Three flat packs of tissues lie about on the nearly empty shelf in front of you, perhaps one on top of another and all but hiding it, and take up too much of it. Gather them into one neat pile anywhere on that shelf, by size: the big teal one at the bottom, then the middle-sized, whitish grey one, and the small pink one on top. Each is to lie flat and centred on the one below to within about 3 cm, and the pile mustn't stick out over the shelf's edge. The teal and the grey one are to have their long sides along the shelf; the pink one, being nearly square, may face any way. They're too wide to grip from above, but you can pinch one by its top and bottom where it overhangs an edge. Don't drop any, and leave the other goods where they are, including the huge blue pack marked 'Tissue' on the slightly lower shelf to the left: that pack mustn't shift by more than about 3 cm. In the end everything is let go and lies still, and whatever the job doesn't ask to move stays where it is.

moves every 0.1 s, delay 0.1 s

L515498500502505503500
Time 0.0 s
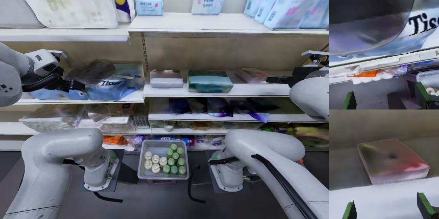C553 R646594374501553585600499500088e598569213 L387597347502587549600499499087e407587206

L530497501503509506500
L537497501504510506500
L535498501504509505500
L534497502504510506500
L534498501504509506500
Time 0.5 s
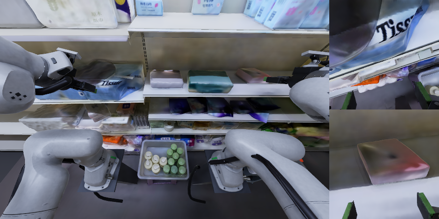C553 R646594374501553585600499500088e598569213 L402595348501584554598509483087e400592204

L534498501504509506500
L535497501504510506500
L534497501504510506500
L533497502504509506500
L535497503504510507500e475488506
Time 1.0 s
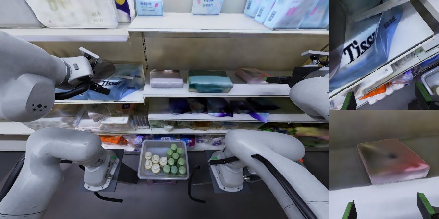C553 R646594374501553585600499500088e598569213 L419593348502580560592522467087e390594205

L534498502504509506500e475483507
L535497502503509506500
L534497503504509508500
L531496505504507508500
L531496505504507507500
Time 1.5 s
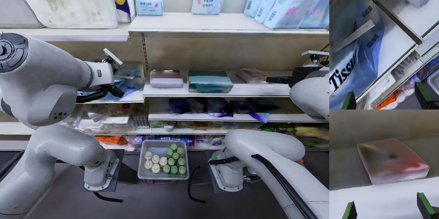C553 R646594374501553585600499500088e598569213 L437591349503576565581537454087e381586208

L533496504505509508500e496476510
L532497504504508507500e496476510
L531498505504507508500
L532496507506507510500
L529496507506505509500
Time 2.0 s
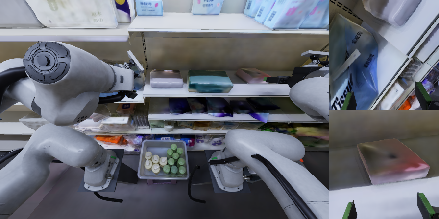C553 R646594374501553585600499500088e598569213 L455589352502569572564555446087e383574213

L528496508505505508500
L530495509506506510500
L528497507505505509500
L527496509506504509500
L530494511507506510500
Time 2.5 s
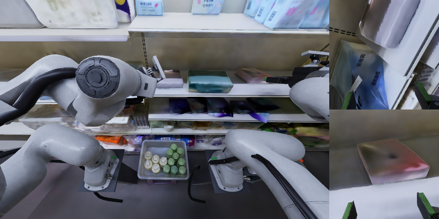C553 R646594374501553585600499500088e598569213 L468587355498562578550568447087e391566215

L527497509505505509500
L524498515504504508500
L527496518505505510500
L523499515504504508500
L519499520503503507500
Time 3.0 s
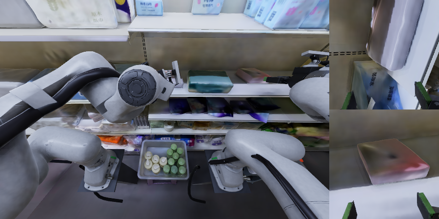C553 R646594374501553585600499500088e598569213 L483586362496553584531581450087e405558220

L518499524503505507500
L517501523502504506500
L514500528501503505500
L513500529501503506500
L513502531501503506500
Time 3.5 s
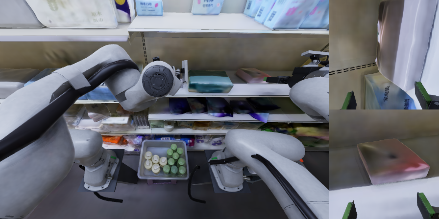C553 R646594374501553585600499500088e598569213 L490586375496550586518585451087e417552228

L511503534501503505500
L510502533500503505500
L509503532500503505500
L508501522500502503500
L506501517500502502500
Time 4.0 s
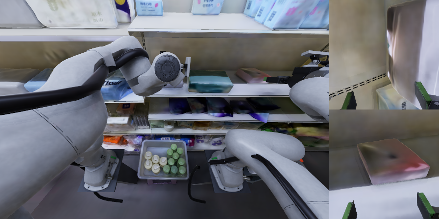C553 R646594374501553585600499500088e598569213 L494587390496549587509587451087e428547239

L505501514
L505502518500501502500
L505502516
L505501510500501502500
L504500507
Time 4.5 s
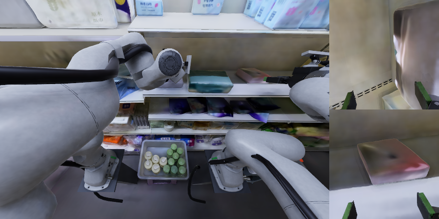C553 R646594374501553585600499500088e598569213 L496587397496549587505587451087e433544246

L503501507500501501500
L503501508
L503501508500501501500
L503501508
L502501505
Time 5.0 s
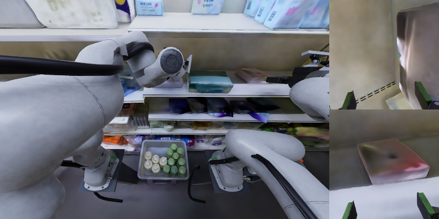C553 R646594374501553585600499500088e598569213 L497587401496549587503587451087e435544249

L502501502
hold
hold
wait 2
L500510500
L500519500
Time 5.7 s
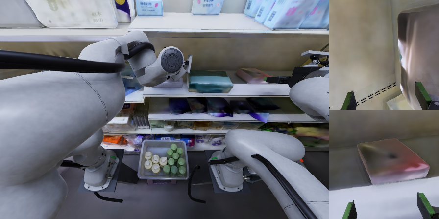C553 R646594374501553585600499500088e598569213 L498589401496549587503587451087e436544250

L500525501
L500522501
L500512500
L499509499
L499506488
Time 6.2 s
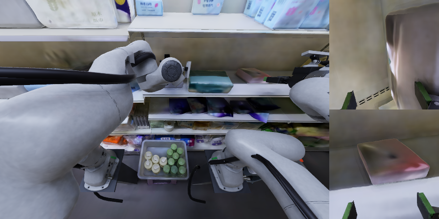C553 R646594374501553585600499500088e598569213 L498596402496548587503588452087e438546248

L499505477
L499506468
L498506467
L498507471
L498507472
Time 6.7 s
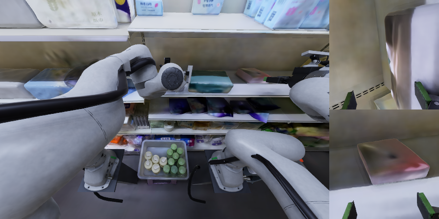C553 R646594374501553585600499500088e598569213 L498595390496548588503588452087e433548241

L498507471
L497507470
L497507470
L497507470
L497507481
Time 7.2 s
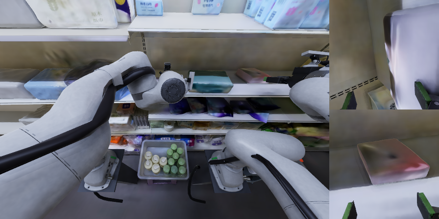C553 R646594374501553585600499500088e598569213 L499595376496548588503588452087e426551233

L497507492
L497495499499500501500
L498482498
L498482483504505500500
L499492468509509499500
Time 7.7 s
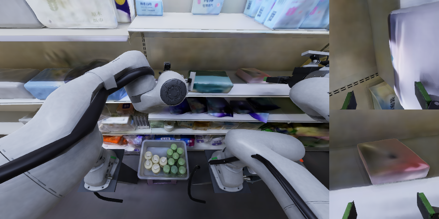C553 R646594374501553585600499500088e598569213 L499590373498547588501588453087e420554228

L495503471509507499500
L494500474509506499500
L501497474509508499500
L498499476509507499500
L494502472510507498500
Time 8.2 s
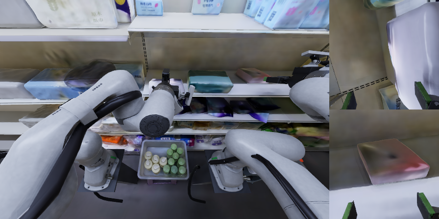C553 R646594374501553585600499500088e598569213 L498590357512531594496595470087e409566216

L498502471511508498500
L498502479508506499500
L497515487508504498500
L500526494508505498500
L499528495510505498500
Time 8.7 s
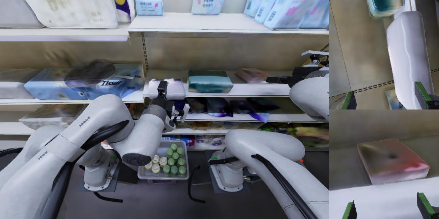C553 R646594374501553585600499500088e598569213 L498597347524516596496599484087e400582208

L498520495509504497500
L501516495505503497500
L499514498504502498500
L499510499504502499500
L500508499503502499500
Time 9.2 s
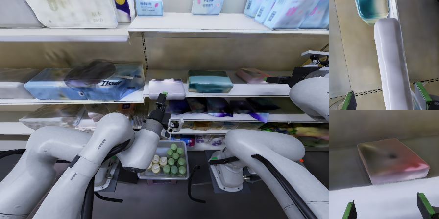C553 R646594374501553585600499500088e598569213 L498606345529505596498600495087e402598204

L499506499
L499505499502501499500
L499505499503501499500
L499505499503501498500
L500504499502501498500e499508500
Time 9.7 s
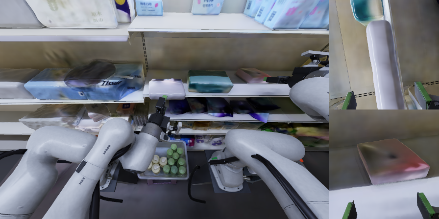C553 R646594374501553585600499500088e598569213 L498609345531501595499600499087e402603203

L500502499
hold
L500498500
hold
hold
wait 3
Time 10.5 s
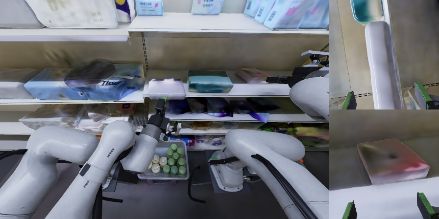C553 R646594374501553585600499500088e598569213 L498610345531500595500600500087e403605203

hold
hold
L501500511
L502500520
L503499524
L504499513
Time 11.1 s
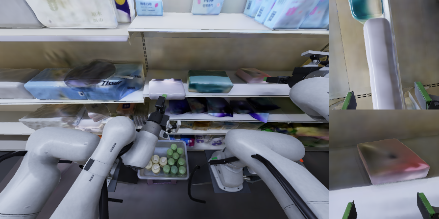C553 R646594374501553585600499500088e598569213 L498610351531501595500600499087e409606204

L504500506
L501500506
L500500510
L502501511
L503500508
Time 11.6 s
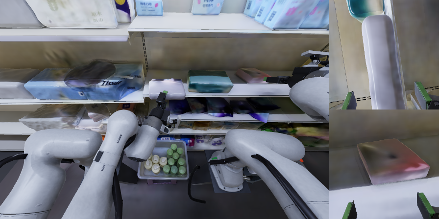C553 R646594374501553585600499500088e598569213 L499610356531501595500600499087e419608205

L502500506
L501500506
L502501506
L502501504501500500460
L501501502501500500460
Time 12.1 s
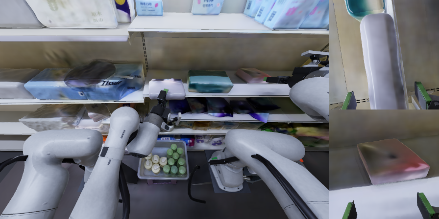C553 R646594374501553585600499500088e598569213 L500610359531500595500600500085e423609206

L501500500501500500460
L500500499500500500460
L500500499500500500460
L500500499500500500460
L500501500500500500460
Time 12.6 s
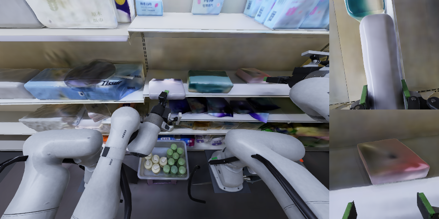C553 R646594374501553585600499500088e598569213 L500610359532500595500600500043e424610207

L500501500500500500460
L500500500500500500460
L500500500500500500460
L500500500500500500460
hold
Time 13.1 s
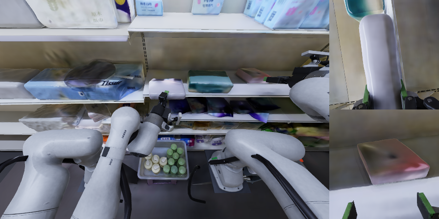C553 R646594374501553585600499500088e598569213 L500610359532500595500600500041e424608207

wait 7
L500484500
L500467500
L500457500
L500460501
L501461501
L501460500
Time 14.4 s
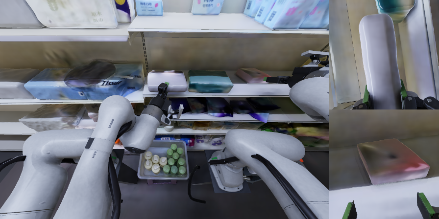C553 R646594374501553585600499500088e598569213 L500591358532500595500600500041e423598207

L500477500
L500493500
L500502499
hold
L501498500
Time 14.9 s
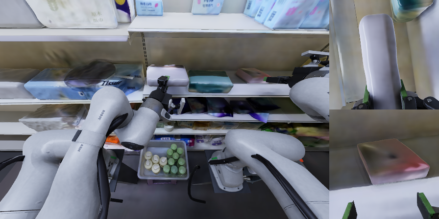C553 R646594374501553585600499500088e598569213 L500586359532501595499600499041e422593208

L501498500
L501498500
L501498500
L500498500
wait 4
L515499501
L530499503
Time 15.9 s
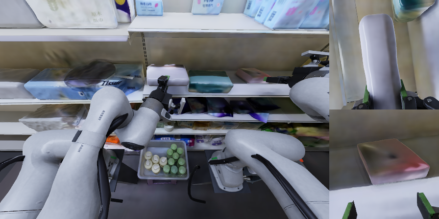C553 R646594374501553585600499500088e598569213 L501585358532500595500600500041e424593208

L540500505
L538501507
L535500505
L535499503500501500490
L535500504
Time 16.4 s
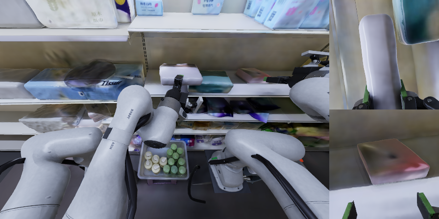C553 R646594374501553585600499500088e598569213 L518585360532499595500600501041e434592212

L535500505
L536500505
L537498503499501499490
L536499504
L535499505
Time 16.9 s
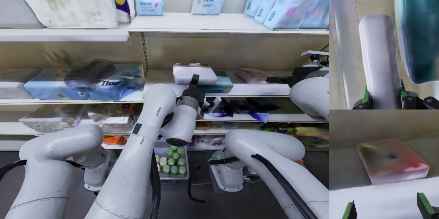C553 R646594374501553585600499500088e598569213 L537585362533499594500600501041e444590218

L536499504
L536498504
L535498504
L532499504499501500490
L527500503
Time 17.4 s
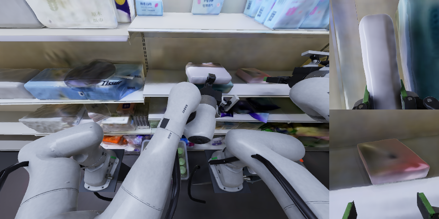C553 R646594374501553585600499500088e598569213 L555586364534499594500600501041e453589226

L521500502
L517499501
L513498500
L506502501498500500490
L502505501
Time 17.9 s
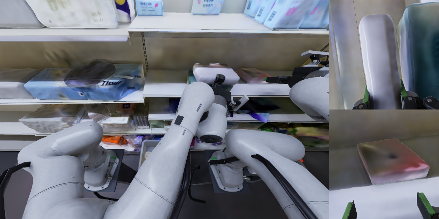C553 R646594374501553585600499500088e598569213 L564587365534500594500600500041e457589230

L501506500498500500490
L501504499
L501504500498500500490
L501504500
L501503500
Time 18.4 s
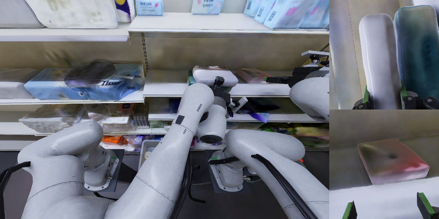C553 R646594374501553585600499500088e598569213 L565590365534503594500600497041e458588231

L501503500
L501502500
hold
hold
L501501500499500500540
L501500499499500500540
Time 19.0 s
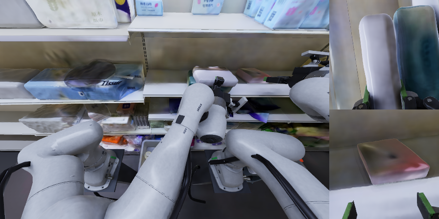C553 R646594374501553585600499500088e598569213 L565591365534503594500600497041e458588231

L501500499499500500540
L499499500499500500539
L499499500500500500531
L499499500500500500522
L502499486502506500514
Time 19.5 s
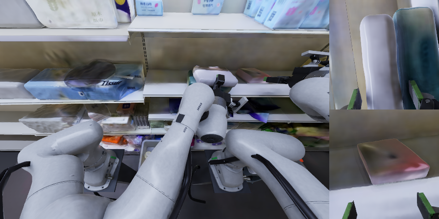C553 R646594374501553585600499500088e598569213 L565591365534504594500600495082e457589230

L504498472504512500505
L500501471505512500490
L497504478505508499490
L500508491505504499474
L500510497506501500481
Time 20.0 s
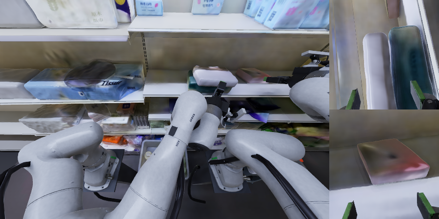C553 R646594374501553585600499500088e598569213 L567594354549498587500600503076e455598226

L500511501505500500468
L500508502505501499478
L500502513503501499486
L500500522
L501497524
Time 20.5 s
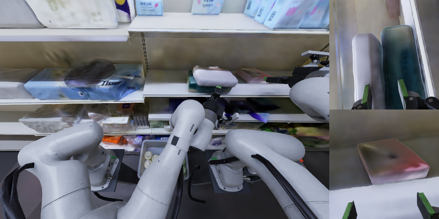C553 R646594374501553585600499500088e598569213 L567599359549492587501600509043e458609227

L502496519
L501497512
L500497505
L500497505
L500497507
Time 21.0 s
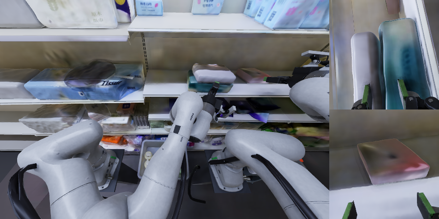C553 R646594374501553585600499500088e598569213 L567598365549493587500600508043e462610232

L500497509
L500497509
L501497506
L501497506
L500497505
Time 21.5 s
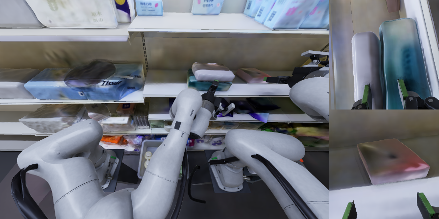C553 R646594374501553585600499500088e598569213 L567598369549493587500600508043e464610235

L500497503
L500497500
L500497499
L500497499
L500497499
L500498499
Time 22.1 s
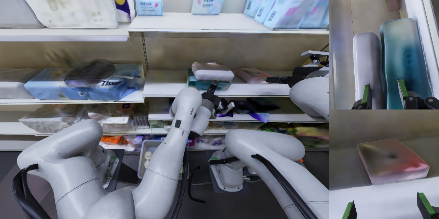C553 R646594374501553585600499500088e599568214 L567598370549492587501600509043e464610235

hold
hold
R501500509 L493498486
R502499518 L486496473
R503499523 L482496467
R503498524 L476495473499498501500
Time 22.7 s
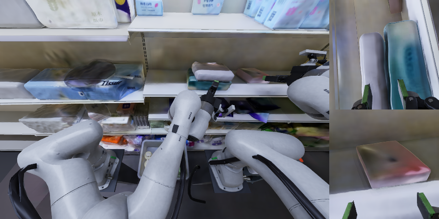C553 R646594380501553585600499500088e602563218 L564596361549491586501600509043e460609230

R504499523 L474495480498498501500
R503499520 L477494485498498501500
R502500520 L474494487498498501512
R503500520501498500500 L470494491497497501512
R503501520 L468494493496497502509
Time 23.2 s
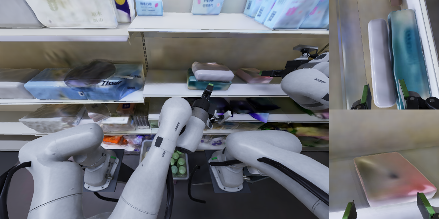C553 R648594389500553585600499500088e611554226 L552593354547493588501600507050e448604219

R503500522501497501487 L468494491496497502509
R504501522501497501487 L467493491497497501508
R503502521501496500489 L468494492497497501508
R503503521501496500489 L468495491497497502510
R503502521501496500489 L468494491496497502508
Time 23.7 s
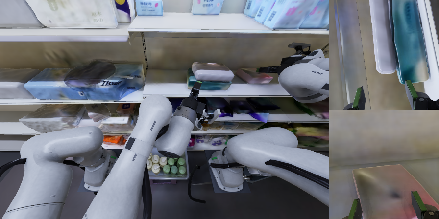C553 R649595400495552585600499507073e624550237 L534588349541499591499600501065e433594212

R504502520501496500491 L468494492496497501506
R503503522501496501489 L467495492496497501508
R503503521501496501489 L469494492497497502508
R503502520501496500490 L471495492497497502506
R502501512 L482498495498498501500
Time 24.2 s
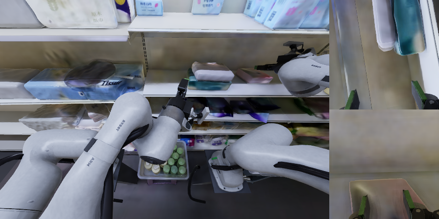C553 R650596411488550586599500514053e633550245 L518584345536504593498600496080e417586208

R502501504 L486499496498499501508
L486499498499499501508
L484498497498499502506
L487500495
L491500497
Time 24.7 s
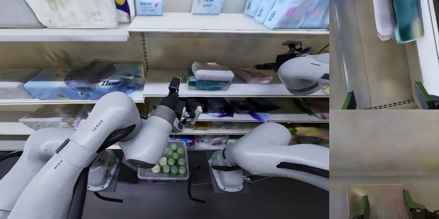C553 R650596412488550586599500515053e635550247 L511582343535507594498600494087e408583207

L493501500499499501500
L493501500
L493500498
L492500497499499501500
L493501498
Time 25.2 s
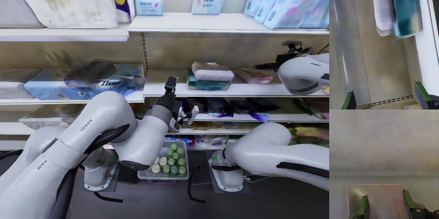C553 R650596412488550586599500514053e635550247 L508581343534508594498600493087e403582207

L497501499
L499502501
L499501501
hold
hold
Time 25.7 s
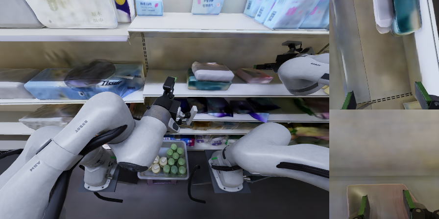C553 R650596412488550586599500514053e635550247 L507581342533508594498600492087e401581207

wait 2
R500509500
R500518500
R500524501
R499522502
R500512502
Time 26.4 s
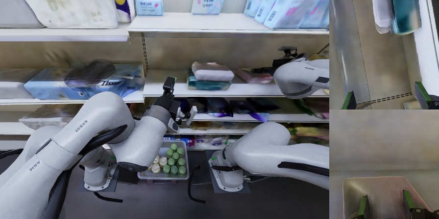C553 R651603412488549586599500514053e637550248 L506581342533508594497600492087e401581207

R499509500
R499505486
R499504473
R500505462
R499505462
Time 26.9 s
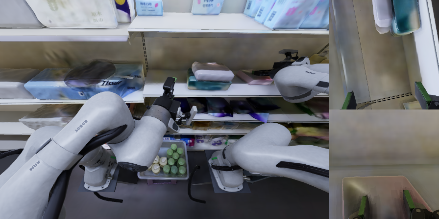C553 R651604406489549586599499514053e635553243 L507581342533508594497600492087e401581207

R498506466
R498506467
R499506465
R498506464
R498507465
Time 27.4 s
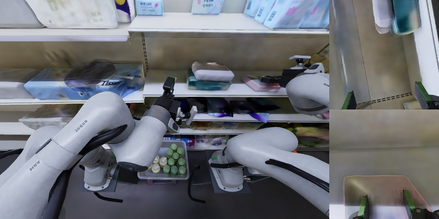C553 R651604389488549586599499514053e624562225 L507581342533508594497600492087e401581207

R498507465
R498507465
R498508465
R498508478
R497508492
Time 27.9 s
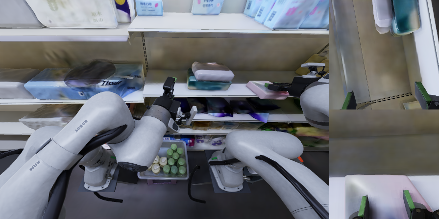C553 R651603372489548587599500513053e609574212 L507581342533508594497600492087e401581207

R497494500498500504500
R498480499499502508500
R500475491501504513500
R501479484502505516500
R501487479502505517509
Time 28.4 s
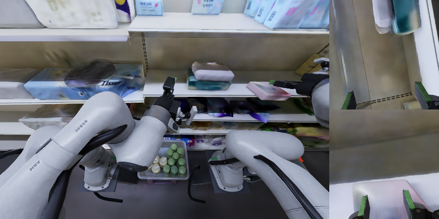C553 R651596370486547587599514509053e605578210 L507581342533508594497600492087e401581207

R502487480502506517509e483522490
R501488482503505517512
R501489483503505518500
R502492482503504518508
R502495482502504518505
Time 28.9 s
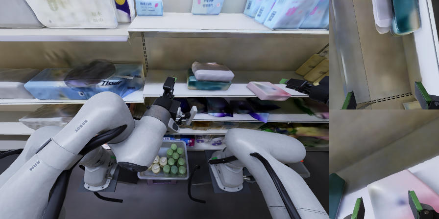C553 R653590359482536592588548499067e594587206 L507581342533508594497600492087e401581207

R501498483502504518509e477503499
R501501483502503518505e475500501
R501505483502503518509
R501507484502503518505
R500509487503503518508
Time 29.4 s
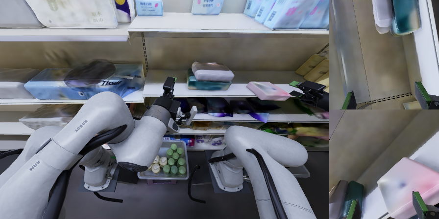C553 R654591351478526594569573495079e584589206 L507581342533508594497600492087e401581207

R500510488503502518500e482496503
R500513491503502518505e483491505
R500515493502502518500
R499517497502502518500
R499518499503502518500
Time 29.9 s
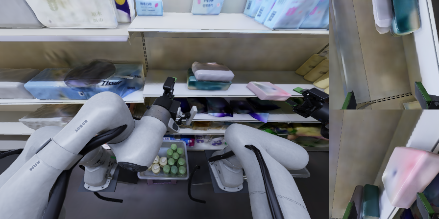C553 R654598346477513596536593497087e577587207 L507581342533508594497600492087e401581207

R499519501502502517500
R499517502501501514500e501490503
R499512501501501511500e502490502
R500507500501500505500
R499505500501500504500
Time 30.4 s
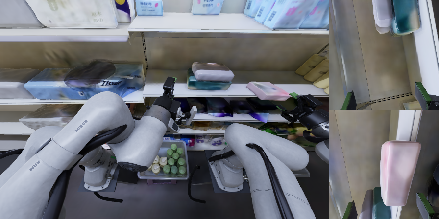C553 R654605347477505597515599498087e577584208 L507581342533508594497600492087e401581207

R499506500501500506500
R499508501501500507500
R499507501501500506500
R499507502501500506500
R500507502501500506500e504493502
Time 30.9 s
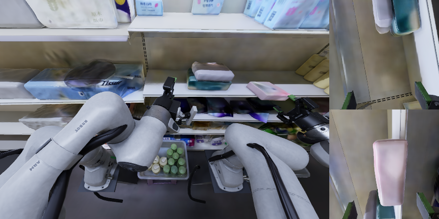C553 R654608347478502598504600499087e577584208 L507581342533508594497600492087e401581207

R500504501500500503500e503493502
hold
hold
hold
hold
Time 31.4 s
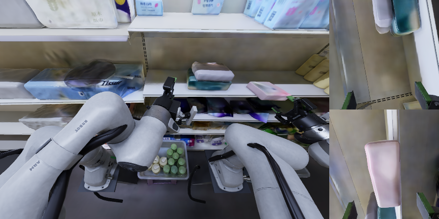C553 R654610347478501598501600499087e579582209 L507581342533508594497600492087e401581207

hold
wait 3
R499501509
R499502517
R499502521
R501501513
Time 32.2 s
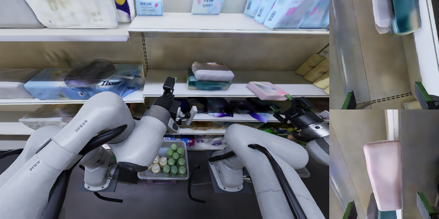C553 R653610351478501597500600499087e582583208 L507581342533508594497600492087e401581207

R501500507
R500500506
R499501509
R500501510e513493502
R501500509e512492502
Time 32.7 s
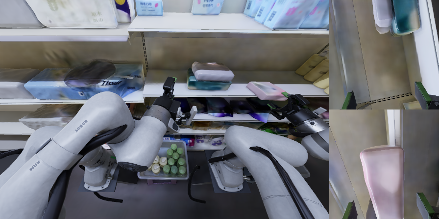C553 R653610355478500598500600500087e588583207 L507581342533508594497600492087e401581207

R500501508
R500502508
R500501505500501500460
R500500503501501500460
R500500501501500500460
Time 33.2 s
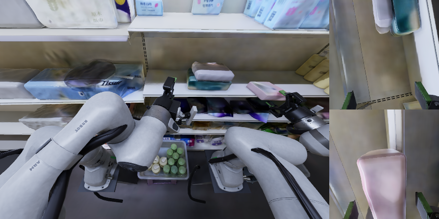C553 R653610358478500598500600500074e592582207 L507581342533508594497600492087e401581207

R500501500500500500460
R500501500500500500460
R500501501500500500460
R500501501500500500460
R500500501500500500460
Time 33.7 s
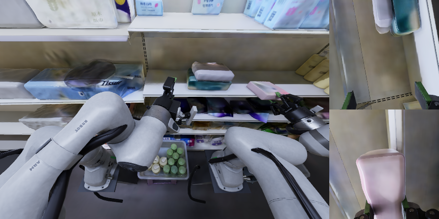C553 R653610358478500598500600500040e593583207 L507581342533508594497600492087e401581207

R500500501500500500460
R500500501500500500460
hold
hold
hold
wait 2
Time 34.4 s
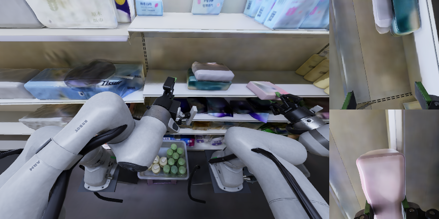C553 R653610359478499598499600500040e592583207 L507581342533508594497600492087e401581207

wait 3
R500482500
R500464500
R500452499
R499455497
R499456498
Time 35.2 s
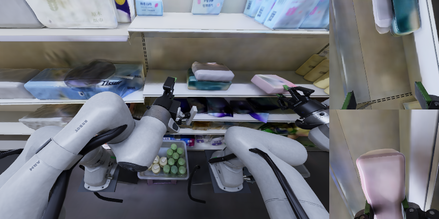C553 R653594359478500598500600500040e589582207 L507581342533508594497600492087e401581207

R499456499e492494502
R499475500e495493503
R499493500
R500504499
hold
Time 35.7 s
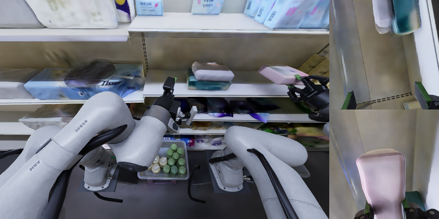C553 R653583359478500598500600500040e587581208 L507581342533508594497600492087e401581207

hold
hold
hold
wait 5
R488496508499492500490
R476492515499484500490
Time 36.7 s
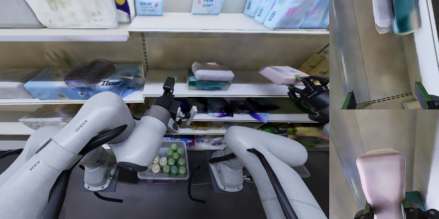C553 R650583359475500597500600500040e591580209 L507581342533508594497600492087e401581207

R474490521499480501490
R478491522499480501490
R476491520500480501490
R476490518499481501490
R476491518499481501490
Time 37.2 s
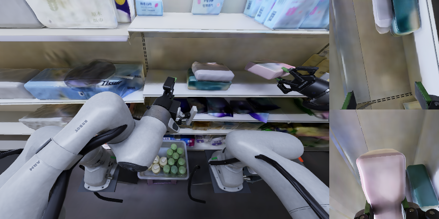C553 R637578368444500583498600499040e610575213 L507581342533508594497600492087e401581207

R474493518499481500490
R473494518500481501490
R471495517500481501490
R484497510500489500490
R484498510500490500490
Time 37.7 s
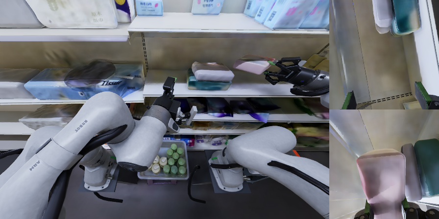C553 R621575377418499558498600498040e634570226 L507581342533508594497600492087e401581207

R476498508500486501490
R478499509500488501490
R481499515500489500490
R475499509500486501490
R477500506500488501490
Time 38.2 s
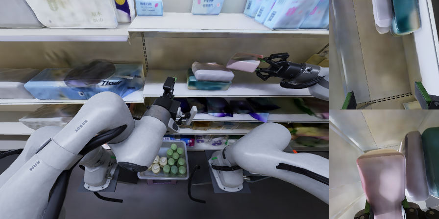C553 R608574379407498537496600497040e645568238 L507581342533508594497600492087e401581207

R478499514500488500490
R477498509500487500490
R478499508500488501490
R483502511500491501490
R486503505500492501490
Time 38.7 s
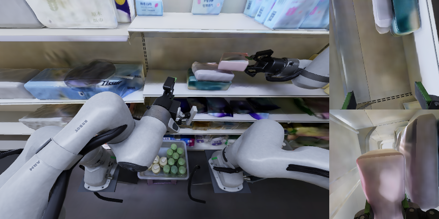C553 R597575384402496517496600496040e655567253 L507581342533508594497600492087e401581207

R487504504500493500490
R489502506500495500490
R494504504
R498506502
R500507501
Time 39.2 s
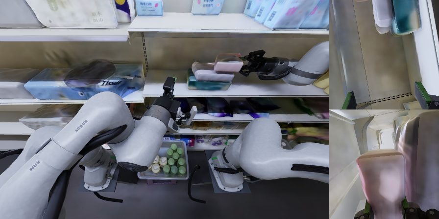C553 R593577386401496510495600495040e658567260 L507581342533508594497600492087e401581207

R498507501
R497507501
R497507502
R498504502
R499501502
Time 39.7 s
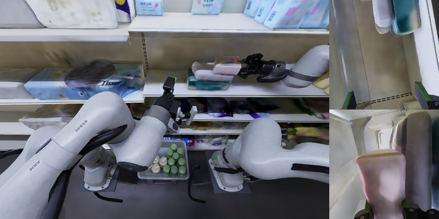C553 R593580385401496510495600495040e658568259 L507581342533508594497600492087e401581207

R499500502
R498500502
R498500502
R499500502
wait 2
R500500501500500499540
R500500501500500499540
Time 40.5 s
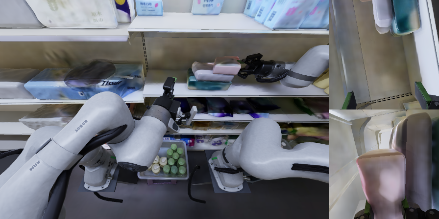C553 R592581386401496510496600496040e658568260 L507581342533508594497600492087e401581207

R499500501500500500540
R499500500500500500540
R500500500500500500530
R500500500500500500520
R500500500500500500510
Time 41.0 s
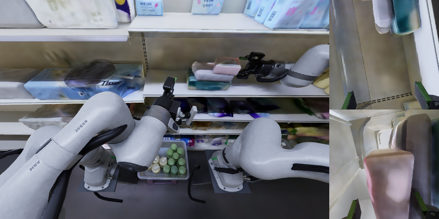C553 R592581386401497510496600496082e658567260 L507581342533508594497600492087e401581207

hold
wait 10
R511500498
R521500496
R529500494
R527500494
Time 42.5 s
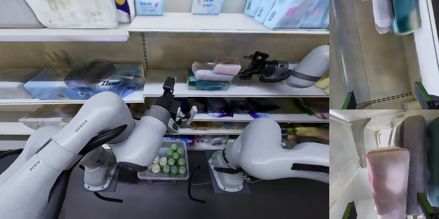C553 R598581385401497510496600496088e658568260 L507581342533508594497600492087e401581207

R514499498500499500460
R503498500500499500460
R496497501500499500460
R497497501500500500460
R499497501500501500460
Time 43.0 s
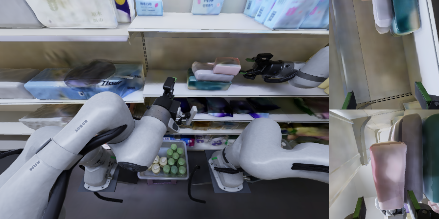C553 R602580384400497509496600496059e659569259 L507581342533508594497600492087e401581207

R498497500500501500460
R489497501499500501460
R481497503499500501468
R477498505500501500478
R478498505500501500488
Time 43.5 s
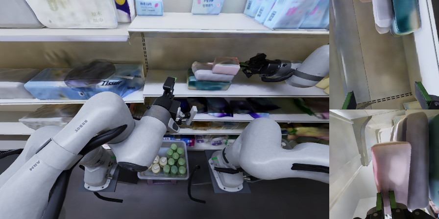C553 R597579385400496509496600496007e659568260 L507581342533508594497600492087e401581207

R480498503
R483499503
R486499503
R493499502
R494499502
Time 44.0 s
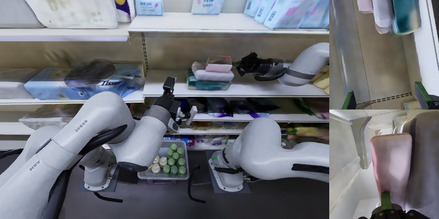C553 R588579386401496509496600495000e658567261 L507581342533508594497600492087e401581207

R494499502
R491499502
R492499502
R493499502
R493499502
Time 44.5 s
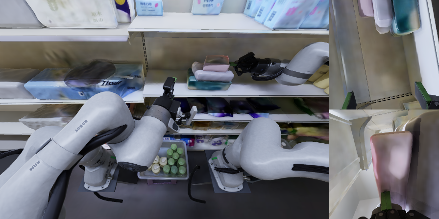C553 R585579387401496509496600495000e658566261 L507581342533508594497600492087e401581207

R495499501
R498499501
hold
hold
R515499499
R530499498
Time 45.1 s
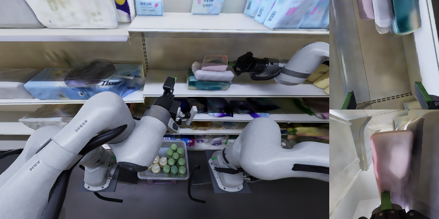C553 R584578387401496510496600495000e658566261 L507581342533508594497600492087e401581207

R532500496
R529500492501502499519
R528500490501505499519
R531499488500506499516
R530499483500507499540
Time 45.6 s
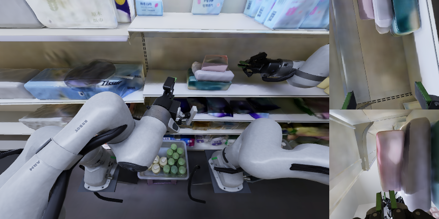C553 R600578385401497515496600497016e656568255 L507581342533508594497600492087e401581207

R526500485501509498534
R526500484501510498531
R517500487501507499521
R512499491500505499540
R511500495500504499536
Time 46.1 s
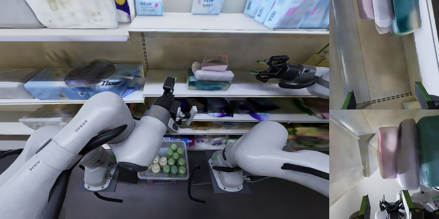C553 R613578377405499530498600499053e648569240 L507581342533508594497600492087e401581207

R515499493501505499534
R512499490501504499525
R508500493500503499516
R506500496500502500506
R506500497500502500500
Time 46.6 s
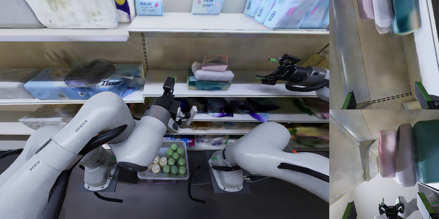C553 R620578374407500537499600500088e645570236 L507581342533508594497600492087e401581207

R506500496
R506500495500502499500
R506500495500502499500
R503500497
hold
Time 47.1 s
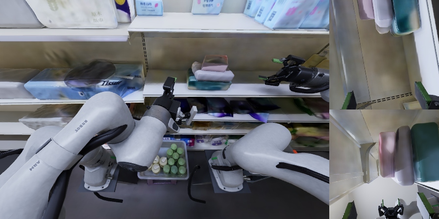C553 R623578373408500540500600500088e643570234 L507581342533508594497600492087e401581207

hold
hold
hold
hold
hold
hold
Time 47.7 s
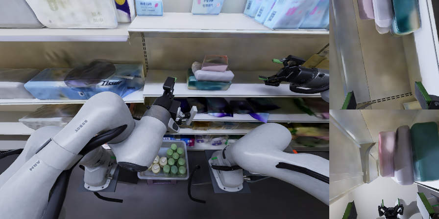C553 R622578373408500540500600500088e643570233 L507581342533508594497600492087e401581207

hold
hold
hold
hold
hold
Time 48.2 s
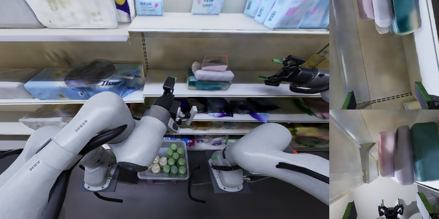C553 R622578373408500540500600500088e643570233 L507581342533508594497600492087e401581207

hold
hold
hold
hold
hold
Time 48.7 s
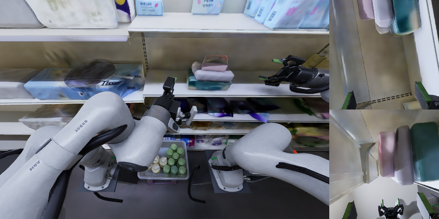C553 R622578373408500540500600500088e643570233 L507581342533508594497600492087e401581207

done
